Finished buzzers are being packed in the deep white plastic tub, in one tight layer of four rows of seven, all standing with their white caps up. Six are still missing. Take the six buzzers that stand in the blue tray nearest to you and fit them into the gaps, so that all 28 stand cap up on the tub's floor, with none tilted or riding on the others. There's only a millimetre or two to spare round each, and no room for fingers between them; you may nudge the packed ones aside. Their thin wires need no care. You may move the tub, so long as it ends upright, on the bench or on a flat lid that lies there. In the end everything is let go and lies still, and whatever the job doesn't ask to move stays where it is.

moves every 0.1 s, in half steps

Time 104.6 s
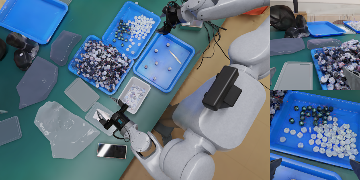C580 R531703373445581522533497594082e639621352 L463705271429527565568499574083e557675168

R502508486498500496500
R506514474496502492500
R510532436488504476500
R513548410482506460500
R505552386474504450500
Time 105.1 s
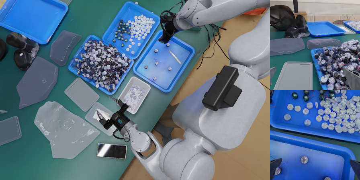C580 R536710363462591518539498592082e635627356 L463705271429527565568499574083e557675168

R503552380470506444500
R495544394476504456500
R493540408482502466500
R496528436488500480500
R494516460494498492500
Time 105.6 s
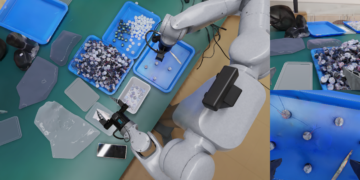C580 R538721340499600501543500590082e613646365 L463705271429527565568499574083e557675168

R498508484
R500504494e492492504
Re494490504
R498496506
R498498504
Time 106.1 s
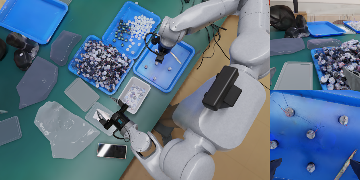C580 R538722338500600500542500591082e611646366 L463705271429527565568499574083e557675168

hold
hold
hold
R496512498500502500460
R492524496500502500460
R488554488498500498464
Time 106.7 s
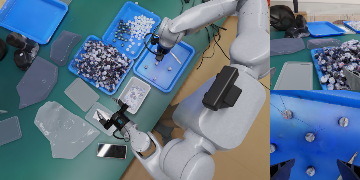C580 R537726339499600501544499590045e610647365 L463705271429527565568499574083e557675168

R482578486498498498483
R488582482498498498494
R492574484e472522498
R498552488e478510500
R498532498
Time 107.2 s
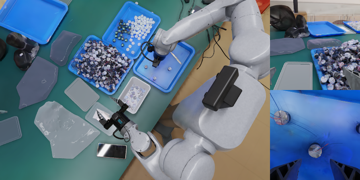C580 R535742336500600500543500590034e604653365 L463705271429527565568499574083e557675168

R496514498
R500506496
hold
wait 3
R500508498
R502518498
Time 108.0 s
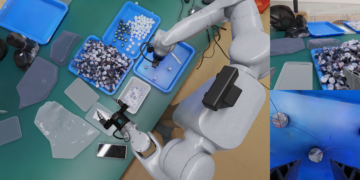C580 R534744336500600500543500590034e604654364 L463705271429527565568499574083e557675168

R502524498
R502528498
R500520498
R502514498
R500506498500500500478
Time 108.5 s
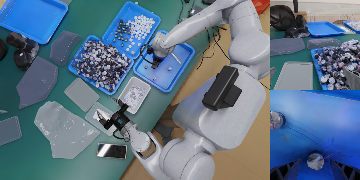C580 R534749336500600500543500590029e603656364 L463705271429527565568499574083e557675168

R502502498500500500478
R500500500500500500487
R500500500500500500494
R500500500500500500494
R500500500500500500494
R500486500500500500504
R500470500
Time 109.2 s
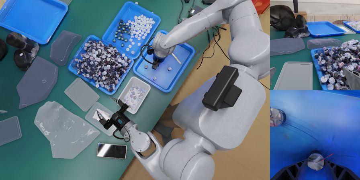C580 R535748336501600500543500590018e602656364 L463705271429527565568499574083e557675168

R490438492
R484416482
R462416452
R445428426500502504500
R433438401498502504500e396500503
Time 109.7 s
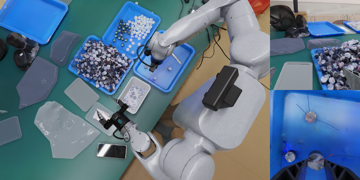C580 R529731325502600500546500589018e594654365 L463705271429527565568499574083e557675168

R431440395500502504500e378492497
R429450395502502504500
R427460389500502504500
R431480385500502502500e366496455
R431490385500502502500e368486443
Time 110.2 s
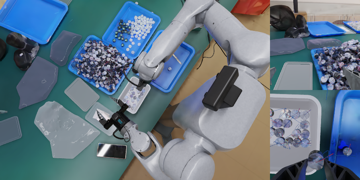C580 R515723301501600500551500586018e567655360 L463705271429527565568499574083e557675168

R439494402
R447494416
R468498442500500500500e438476462
R480498460e454462476
R486496490
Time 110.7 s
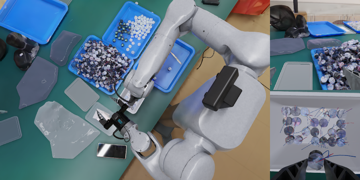C580 R505722283501600499552500585018e547651349 L463705271429527565568499574083e557675168

R492496498
hold
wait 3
R500510504 L492498490
R500522508 L484496478
R502546518500502500500e504492506 L470492458
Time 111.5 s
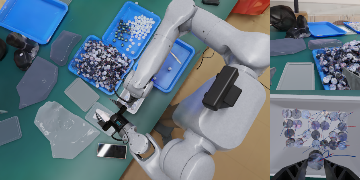C580 R503724283500600500552500586018e547650349 L462704269430527566568498573083e557674167

R504564526e506494508 L462490444
R502560530 L456488436
R502552522502504498500 L456488436
R504544512 L466492448
R504540508 L474496462
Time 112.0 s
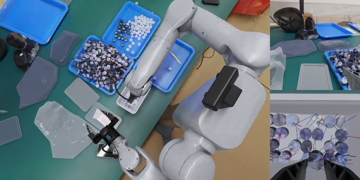C580 R503737288500600500554500584018e548651349 L452701256430527566568498573083e556669162

R504532504e496500496 L488498480
R504526502e494496496 L494500492
R500512502
R498504502
hold
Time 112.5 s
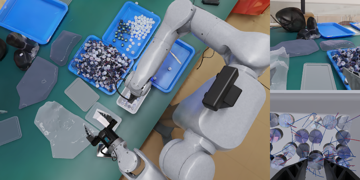C580 R504742288501600500554500584018e547652348 L451701253429527565568499574083e556669162

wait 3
R500506500
R500514500
R502516500
R504514498
R502510498
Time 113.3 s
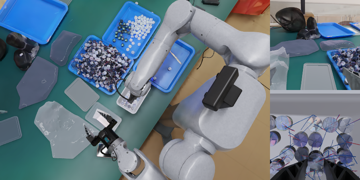C580 R504744288500600500554500584018e547653348 L451701253429527565568499574083e555669162

R502508498
R502508498
R504508498
R504508498
R502510500
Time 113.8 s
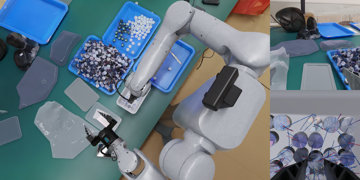C580 R504746288500600500554500584018e547654348 L451701253429527565568499574083e555669162

R502508500
R502504498
hold
hold
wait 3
R500500500500498500514
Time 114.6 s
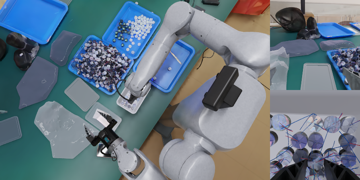C580 R504747288501600500554500584020e547654347 L451701253429527565568499574083e555669162

R500500500500498500506
hold
hold
hold
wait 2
R500484500
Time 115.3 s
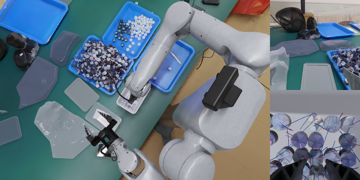C580 R504747288501600500553500585024e547653348 L451701253429527565568499574083e555669162

R500470500
R498444500500504502500
R498426502500506502500
R502412508500514502500
R506408514500522502500
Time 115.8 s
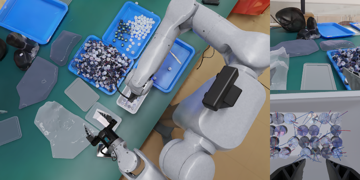C580 R505731288501600500559499581024e550648352 L451701253429527565568499574083e555669162

R534436540500528502500
R558466562500534502500
R585496581500540498509
R591510587500544498509
R587542579500540498506
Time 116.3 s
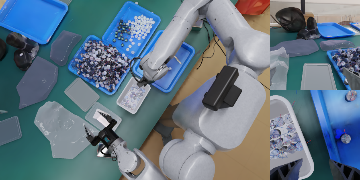C580 R520727304499600500581500558032e568644363 L451701253429527565568499574083e555669162

R577566569500536498500
R560576548498524498500
R542572530498512498500
R524554514
R514536506
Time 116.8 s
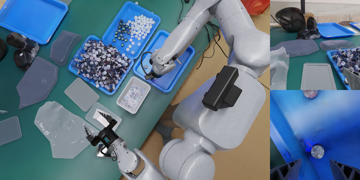C580 R530742313499600500589501547033e581648366 L451701253429527565568499574083e555669162

R504518500
R504506498
hold
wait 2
R502508500
R502516500
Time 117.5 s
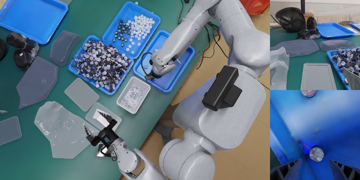C580 R531744313499600500589501546033e581649366 L451701253429527565568499574083e555669162

R502524500
R502528498
R502522498
R502514498
R500506500500500500478
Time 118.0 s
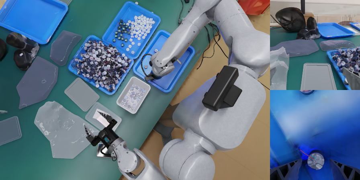C580 R531749313500600500589500546029e580651365 L451701253429527565568499574083e555669162

R500502500500500498478
R500500500500500498487
R500500500500500500494
R500500500500500500494
R500500500500500500494
R500484500500500500504
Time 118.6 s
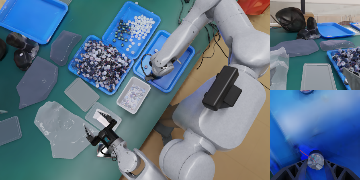C580 R531749313500600500589500546018e580651365 L451701253429527565568499574083e555669162

R500470500
R492438496
R486414492
R464398474502486504490
R452396460502474504504
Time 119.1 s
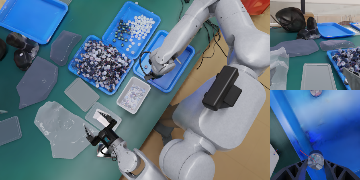C580 R529731309502600500586498551018e576646365 L451701253429527565568499574083e555669162

R429420433500462504500
R413448417500456504500
R409476407500454502500
R409490403500454502500
R421498415500464502500
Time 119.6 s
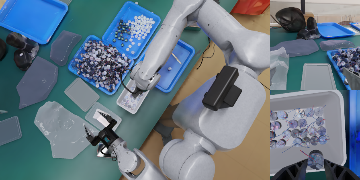C580 R509722289501600500562500579018e552643355 L451701253429527565568499574083e555669162

R433498425500474502500
R456498450500486500500
R472496466500492500500
R488498484
R496498492
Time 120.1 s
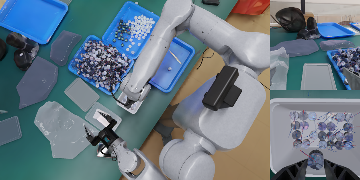C580 R501722280500600500553500585018e542644346 L451701253429527565568499574083e555669162

hold
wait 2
R494512502
R490522504
R480548508
R472566510
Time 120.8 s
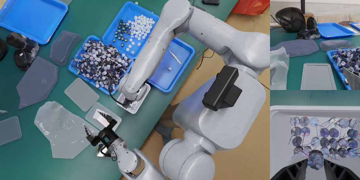C580 R497728281500600500553500585018e541646344 L451701253429527565568499574083e555669162

R476568508
R484558506
R492548502
R498546502
R500536500
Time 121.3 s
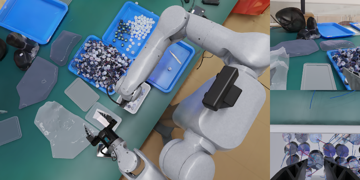C580 R493741282500600500554500584018e540652341 L451701253429527565568499574083e555669162

R502528500
R502518498
R502514498
R500510500
R500510500
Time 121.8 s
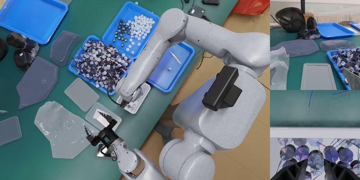C580 R493745282500600500554500584018e540654340 L451701253429527565568499574083e555669162

R502510500
R502508500
R502508500
R500510500
R500508500
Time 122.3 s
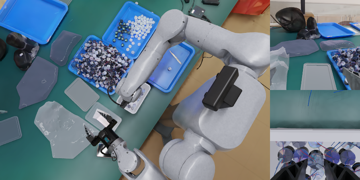C580 R494746282500600500554500584018e540655340 L451701253429527565568499574083e555669162

R500504500
hold
hold
R502502500500500500514
R502502500500500500506
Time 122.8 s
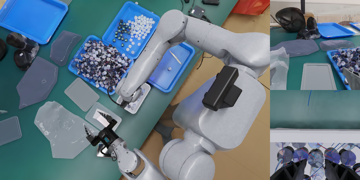C580 R494747282500600500554500584024e540655339 L451701253429527565568499574083e555669162

hold
hold
hold
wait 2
R500488500
R500474502
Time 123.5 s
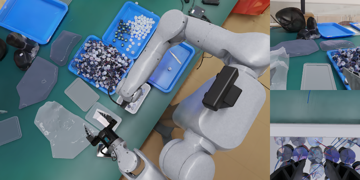C580 R494746282501600500553500585024e541654340 L451701253429527565568499574083e555669162

R496448502
R494432502
R494418506
R498410510
R508428536
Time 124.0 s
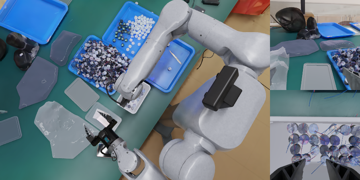C580 R495730283501600500553499585024e541647344 L451701253429527565568499574083e555669162

R520452558
R539478590
R547490604
R551502614
R553506614
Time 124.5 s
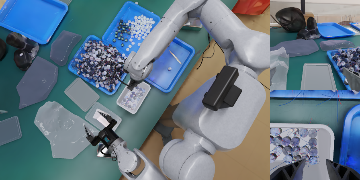C580 R505725305500600500552500585024e558641359 L451701253429527565568499574083e555669162

R553522610500502500509
R551536606500502500509
R549548594500504498506
R547554584
R534558562
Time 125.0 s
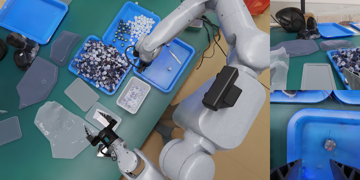C580 R516735327499600500553501585033e577641367 L451701253429527565568499574083e555669162

R524558542
R514544518
R508532508
R502516502
R500506500
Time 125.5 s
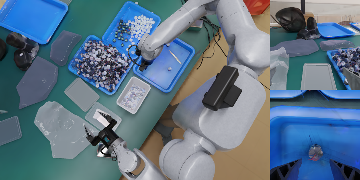C580 R519743331500600500554500584033e579644367 L451701253429527565568499574083e555669162

hold
hold
R498508500
R498516500
R502524500
R502526500
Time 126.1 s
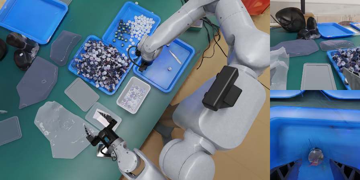C580 R518746331500600500553500585033e579645367 L451701253429527565568499574083e555669162

R502520498
R500512498
R498506500502500500478
R498502502502500500478
R500500500500500500487
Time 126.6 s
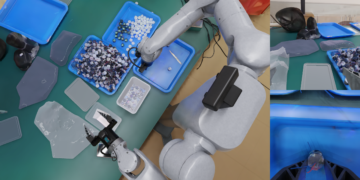C580 R518749331500600500553500585018e578647366 L451701253429527565568499574083e555669162

R500500500500500500494
R500500500500500500494
R500500502500500500494
R500486502500500500504
R500472500
R494442492
R492418486
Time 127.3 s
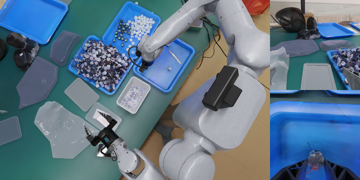C580 R519742329502600500554499584018e578644366 L451701253429527565568499574083e555669162

R480410458
R472412436
R465424408
R461434396
R463458384
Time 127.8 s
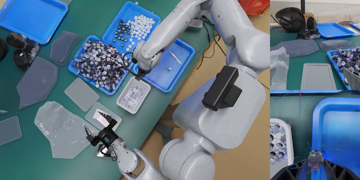C580 R513724311501600500555499583018e567640364 L451701253429527565568499574083e555669162

R461478382
R469492396
R475498410
R484500438
R490498458e466494476
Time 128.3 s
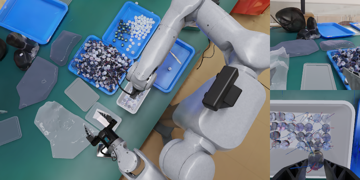C580 R507722291500600500554500584018e551642355 L451701253429527565568499574083e555669162

R496498482e482490488
R496498496
hold
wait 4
R496510504
R492522508
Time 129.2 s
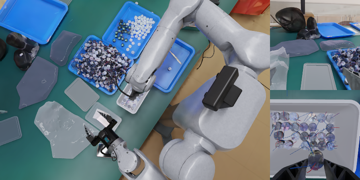C580 R506723289500600500554500584018e549641353 L451701253429527565568499574083e555669162

R486548518504500496500
R482566524508500494500
R486566520506500494500
R492556512
R496550506
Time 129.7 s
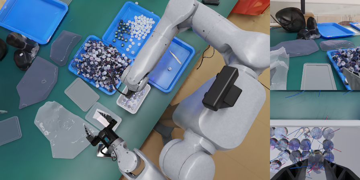C580 R501737294502600504554496584018e547646350 L451701253429527565568499574083e555669162

R502546504
R504536500
R504528500
R504520498
R504516500
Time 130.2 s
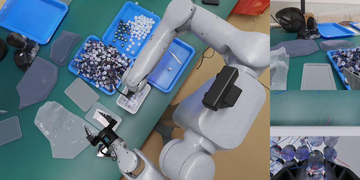C580 R502744295503600504554495584018e547650349 L451701253429527565568499574083e555669162

R502510498
R502508498
R502508498
R504510500
R504512500
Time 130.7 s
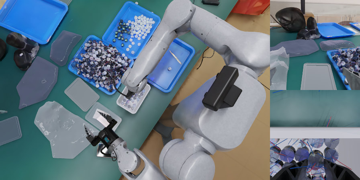C580 R502745295503600504554495584018e547650348 L451701253429527565568499574083e555669162

R504516500
R504514500
R504512500
R504510498
R504510498
R504510498
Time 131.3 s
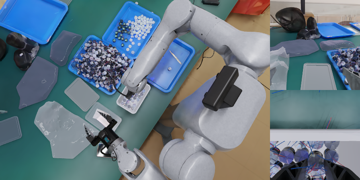C580 R501746295503600504554495584018e546651348 L451701253429527565568499574083e555669162

R504510498
R506508500
hold
hold
hold
R502500500502500500514
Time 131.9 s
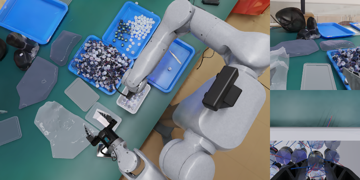C580 R502747295503600504554495584020e547651348 L451701253429527565568499574083e555669162

R500500500502500500506
hold
hold
hold
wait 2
R500486500
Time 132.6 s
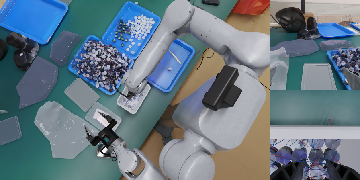C580 R502747295503600505553494584024e546651348 L451701253429527565568499574083e555669162

R500474500
R496446498
R494428500
R496412502
R502408506498500504500
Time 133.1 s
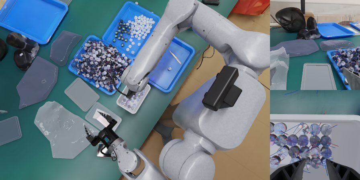C580 R503731294504600504553494585024e548645351 L451701253429527565568499574083e555669162

R530434526
R556462546
R586488563498502502500
R599500571
R607516573498502500509
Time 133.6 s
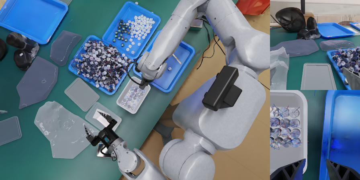C580 R518725304501600503552497585024e563639363 L451701253429527565568499574083e555669162

R605526569498502500509
R605534569498504500506
R607536567e638486519
R604536563496504498500e638486507
R598534561
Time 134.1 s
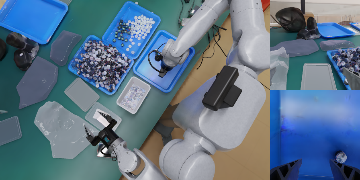C580 R544734322500600501551499586033e596637369 L451701253429527565568499574083e555669162

R576540547
R556548532
R530542516
R516532506
R504516500
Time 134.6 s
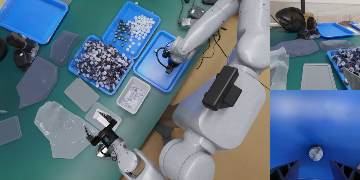C580 R554743327501600500553499585033e607638368 L451701253429527565568499574083e555669162

R502506500
hold
hold
R500508500
R500516500
R500524498
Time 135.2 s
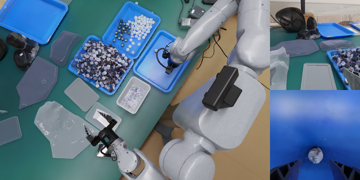C580 R554746327501600500553500585033e606638368 L451701253429527565568499574083e555669162

R500526498
R502520498
R502512500
R500506500500500502478
R500502500500500502478
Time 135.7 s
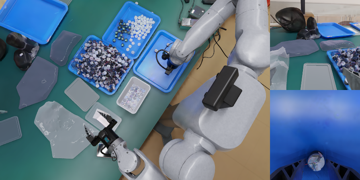C580 R554749327500600500553500585021e604640368 L451701253429527565568499574083e555669162

R502500500500502500487
R500500498500502500494
R500500498500500500494
R500500498500500500494
R500484498498500500504
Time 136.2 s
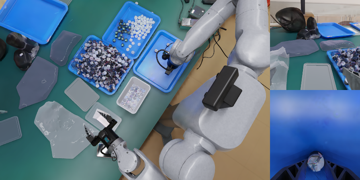C580 R554749327500600500553500585018e604640368 L451701253429527565568499574083e555669162

R500470500
R486442496
R476420488
R446422462
R422434443
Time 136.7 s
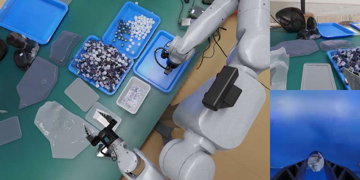C580 R549734322502600499555500583018e601636368 L451701253429527565568499574083e555669162

R407444425
R403448419502494504500
R401456417502494502500
R399462415
R397476413
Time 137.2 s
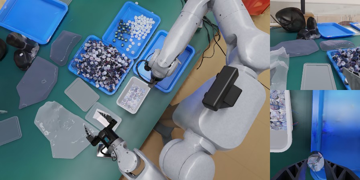C580 R529724304502600500554499584018e571637366 L451701253429527565568499574083e555669162

R397488411
R403496409
R405498409
R419500421
R431500431
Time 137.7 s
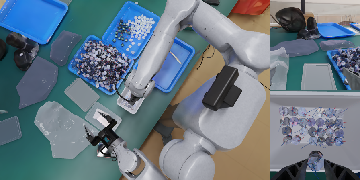C580 R504722282501600500553500585018e544641349 L451701253429527565568499574083e555669162

R454500454
R470498468
R488500486
R496500494
hold
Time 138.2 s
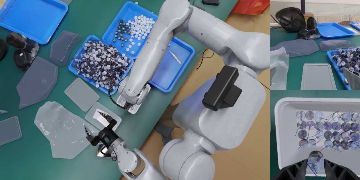C580 R499722277500600500553500585018e539642343 L451701253429527565568499574083e555669162

hold
R496512500
R494524498498502502500
R492550496496502504500
R490568496494500504500
R494568498
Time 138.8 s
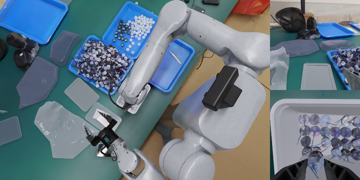C580 R496732276497600497553504585018e539647342 L451701253429527565568499574083e555669162

R496556498496502500500e510544492
R498548496e510540492
R502546496
R500534500
R500526500
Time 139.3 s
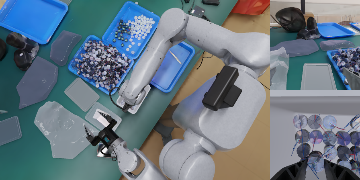C580 R496742276497600495554505584018e541654340 L451701253429527565568499574083e555669162

R500518500
R502514500
R500508500
R500506500
R498508500
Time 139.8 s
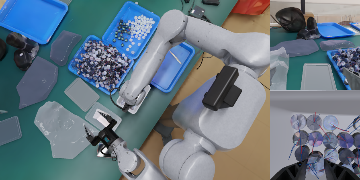C580 R496745276497600495554506584018e541655340 L451701253429527565568499574083e555669162

R498508500
R500510500
R500510500
R500506500
hold
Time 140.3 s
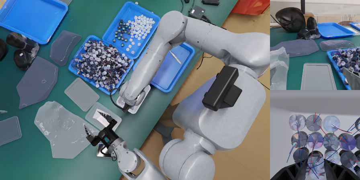C580 R496747275497600495554505584018e541656339 L451701253429527565568499574083e555669162

hold
hold
R500502500500500500514
R500500500500500500506
hold
hold
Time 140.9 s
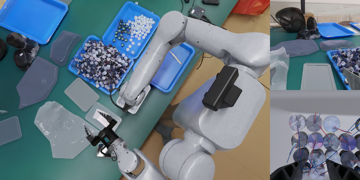C580 R496747276497600495554505584024e541656339 L451701253429527565568499574083e555669162

hold
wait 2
R500486500
R500472502
R498446504
R498430508
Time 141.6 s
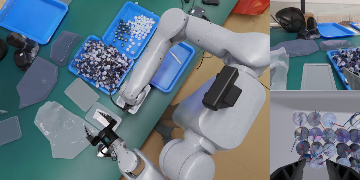C580 R497740275498600495553505584024e541653341 L451701253429527565568499574083e555669162

R500414512
R502408520
R516434552502500502500
R529462580
R545486606
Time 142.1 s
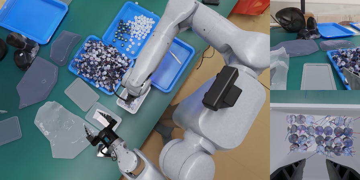C580 R501725286498600496552505585024e548644351 L451701253429527565568499574083e555669162

R551496616504504498500
R555502622504504498500
R553502620
R553510622502504498509
R555518620504504498509
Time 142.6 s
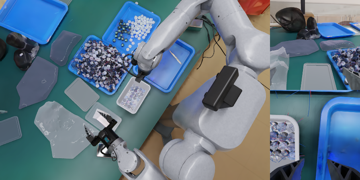C580 R514726314499600498552503586029e571639365 L451701253429527565568499574083e555669162

R555526618504504498506
R557528616
R557530616
R557530618502506498500
R557530612502506498500
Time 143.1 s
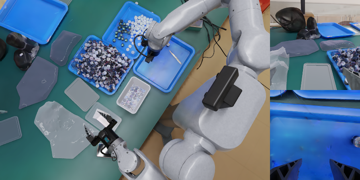C580 R527733341499600499551501586033e593637369 L451701253429527565568499574083e555669162

R555530606502506498500
R543538580
R532546558
R520542528
R512534512
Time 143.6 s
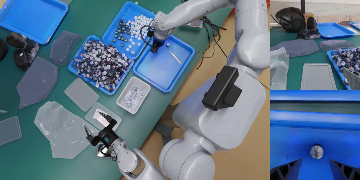C580 R534742356500600500553500585033e602638369 L451701253429527565568499574083e555669162

R504518502
R502508500
hold
hold
R500508500
R500516500
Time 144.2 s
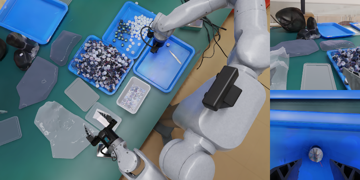C580 R534744356500600500553500584033e601639369 L451701253429527565568499574083e555669162

R502524498
R502526498
R502520498
R500514500
R500506500500500500478
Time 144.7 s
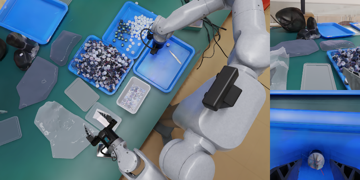C580 R534749356500600500553500585029e599641369 L451701253429527565568499574083e555669162

R500502500500500500478
R500500500500500500487
R500500500500500500494
R500500500500500500494
R500500500500500500494
R500488500500500500504
R500476500
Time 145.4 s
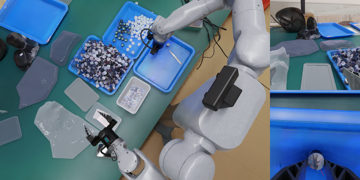C580 R535748356501600500553500585018e599640369 L451701253429527565568499574083e555669162

R494446492
R490424484
R472426454
R459440426
R451454402
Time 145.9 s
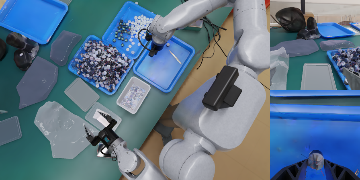C580 R530734345501600500555499584018e597637369 L451701253429527565568499574083e555669162

R447460394
R447464390
R449464390
R449464390
R449466388
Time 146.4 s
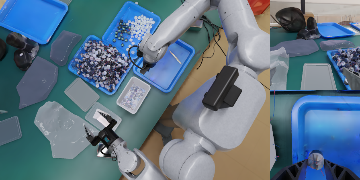C580 R520726322501600500555499583018e579637368 L451701253429527565568499574083e555669162

R447474386
R447482386
R451492386
R453498388
R461500402
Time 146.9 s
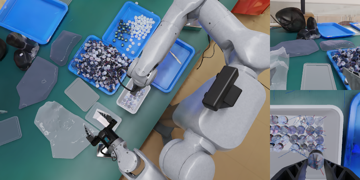C580 R507722293500600500554500584018e553641356 L451701253429527565568499574083e555669162

R467500418
R478500446
R486498464
R494498484
R498498494
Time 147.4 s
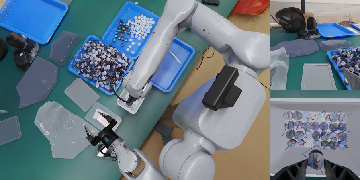C580 R502722283500600500553500585018e544643348 L451701253429527565568499574083e555669162

hold
hold
R494510504
R486522508502500502500
R470544516504500506500
R460562522504498508500
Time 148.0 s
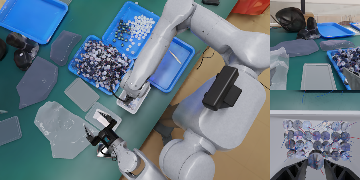C580 R497728285497600502553501585018e543645347 L451701253429527565568499574083e555669162

R464564524504500506500
R472556520504500504500
R484548512
R494546506
R498538502
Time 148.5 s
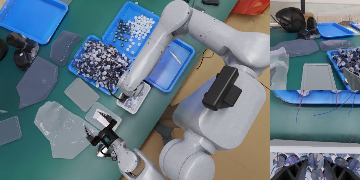C580 R492741289494600504554500584018e543650345 L451701253429527565568499574083e555669162

R500532500
R500522498
R502516500
R500510500
R500508500
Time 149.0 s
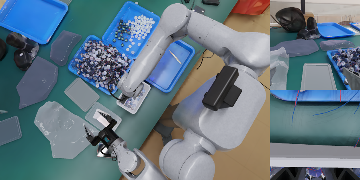C580 R492745289494600504554500584018e543652344 L451701253429527565568499574083e555669162

R500508500
R500508500
R500510500
R500510500
R502506500
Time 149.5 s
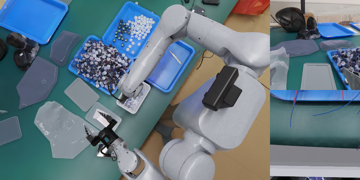C580 R491747289494600504554500584018e542653343 L451701253429527565568499574083e555669162

hold
hold
hold
R500502500500500500514
R500502498500500500506
hold
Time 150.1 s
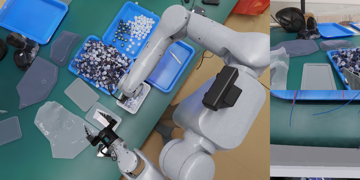C580 R492747289494600504553500585026e542653343 L451701253429527565568499574083e555669162

hold
hold
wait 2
R502486500
R502472500
R500446500
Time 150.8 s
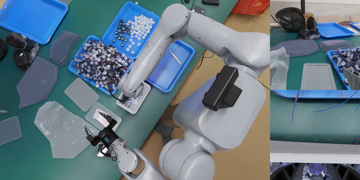C580 R493744289495600504553500585024e543651344 L451701253429527565568499574083e555669162

R500430500
R502414504
R508406508
R524430536500500500500
R540458562
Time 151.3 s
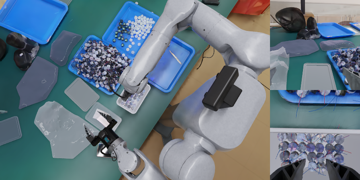C580 R497726292495600503553500585024e547642351 L451701253429527565568499574083e555669162

R561482588
R571494599498502498500
R577502605498502496509
R577506605500504498509
R577512603500504498506
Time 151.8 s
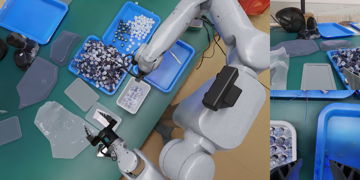C580 R514726315496600502552500585032e571638365 L451701253429527565568499574083e555669162

R577518601
R577518601498504498500
R579520601
R579520603500504496500
R579520599498504496500
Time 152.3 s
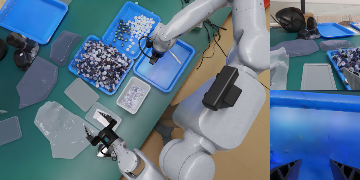C580 R531731336498600501551500586033e596635369 L451701253429527565568499574083e555669162

R577520599
R579520603500506498500
R577520595500506496500
R573520589500506496500
R557530568
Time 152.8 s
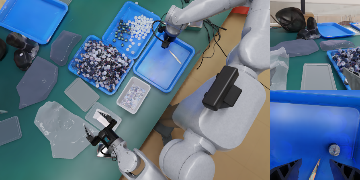C580 R548736360500600500552500586033e617634366 L451701253429527565568499574083e555669162

R542540550
R524538522
R512530508
R502516500
R502506500
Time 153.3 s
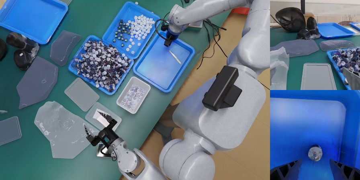C580 R553743366501600500553500585033e618635365 L451701253429527565568499574083e555669162

R500500500
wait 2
R500508500
R498516498
R500524498
R500526498
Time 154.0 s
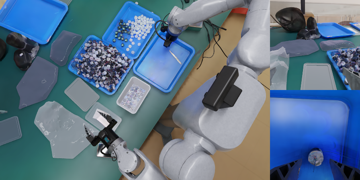C580 R553747366500600500554500584033e617635366 L451701253429527565568499574083e555669162

R502520500
R502512498
R500506500500500500478
R500502500500500500478
R500500500500500500487
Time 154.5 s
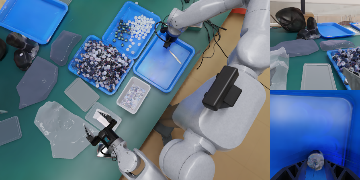C580 R553749366500600500554500584018e616636366 L451701253429527565568499574083e555669162

R500500500500500500494
R500500500500500500494
R500500500500500500494
R500486500500500500504
R500470500
R490442490
R482422478
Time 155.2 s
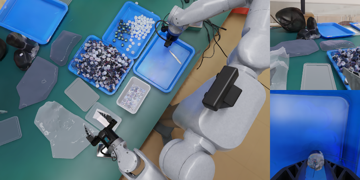C580 R553742364502600500554499584018e617635365 L451701253429527565568499574083e555669162

R460430444
R443448418
R435464396
R431468393
R431470389500494502500
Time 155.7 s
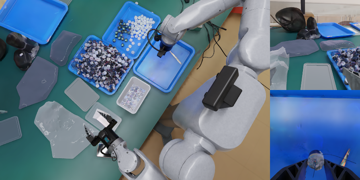C580 R542732345501600500556499583018e610634368 L451701253429527565568499574083e555669162

R431470387500494502500
R433470385498494502500
R433470387498494502500
R433472387500494502500
R433474385500494502500
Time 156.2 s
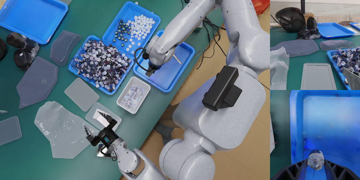C580 R525724316501600500555500583018e579637367 L451701253429527565568499574083e555669162

R433482383
R433488383
R437496382
R437498382
R447500398
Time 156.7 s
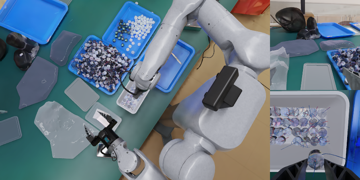C580 R509722289500600500554500584018e551641355 L451701253429527565568499574083e555669162

R455498412
R470498440
R480498460
R492500482
R498500492
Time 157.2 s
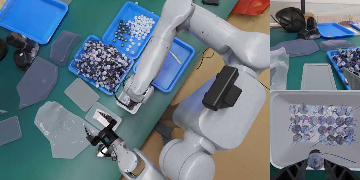C580 R503722278500600500553500585018e541643346 L451701253429527565568499574083e555669162

hold
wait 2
R500510498
R498522498498500498500
R498550498496500492500
R496570498494500490500
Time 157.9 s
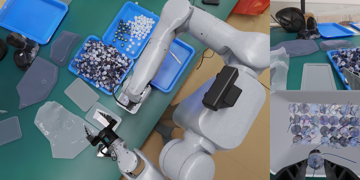C580 R503729278503600498553501585018e541646345 L451701253429527565568499574083e555669162

R500568498496500492500
R502556498498500494500
R502548498
R504544498
R504534498e506528492
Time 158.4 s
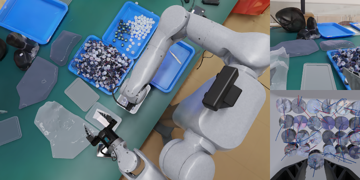C580 R502741278506600496554500584018e541653342 L451701253429527565568499574083e555669162

R504526498e506526494
R504518496
R502512498
R502508500
R500508500
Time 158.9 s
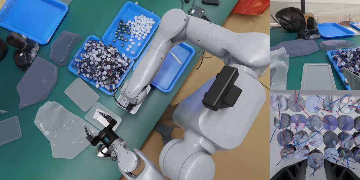C580 R503745277506600496554500584018e542656341 L451701253429527565568499574083e555669162

R500508500
R500508500
R502512500
R502514500
R502506500
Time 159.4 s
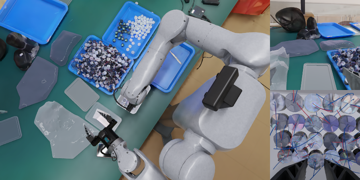C580 R503747277506600496554500584018e542657341 L451701253429527565568499574083e555669162

hold
hold
hold
R500502500500500500514
R500502500500500500506
hold
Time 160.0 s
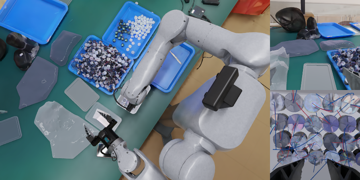C580 R503747277506600496554500584026e542657341 L451701253429527565568499574083e555669162

hold
hold
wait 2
R500486500
R498472502
R494440504
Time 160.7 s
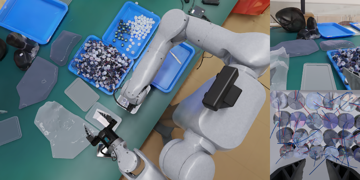C580 R504743277507600496553500585024e542655341 L451701253429527565568499574083e555669162

R490418506
R488420506
R490434506502500506500
R494452506504500506500
R496462504
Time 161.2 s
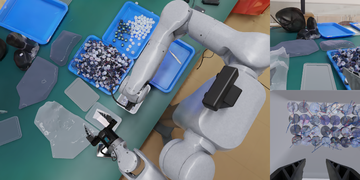C580 R502729278505600497553500585024e541648344 L451701253429527565568499574083e555669162

R498454516502502506540
R500440528504502508540
R502450530504500506529
R500466522502500506510
R500484512
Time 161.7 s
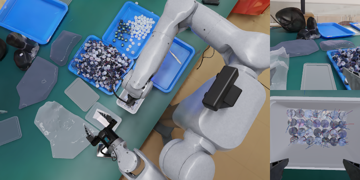C580 R503719282501600500553500585066e544643348 L451701253429527565568499574083e555669162

R500492506e500486504
R500498504e498488500
R500498504
hold
hold
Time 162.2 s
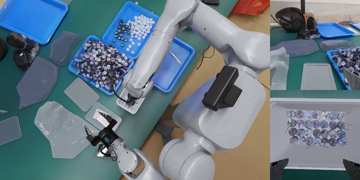C580 R503718283500600500553500585066e544641349 L451701253429527565568499574083e555669162

hold
hold
hold
hold
hold
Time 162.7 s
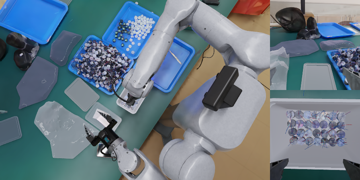C580 R503718283500600500553500585066e544641349 L451701253429527565568499574083e555669162

hold
hold
hold
hold
hold
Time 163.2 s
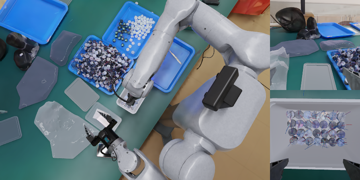C580 R503718283500600500553500585066e544641349 L451701253429527565568499574083e555669162

done
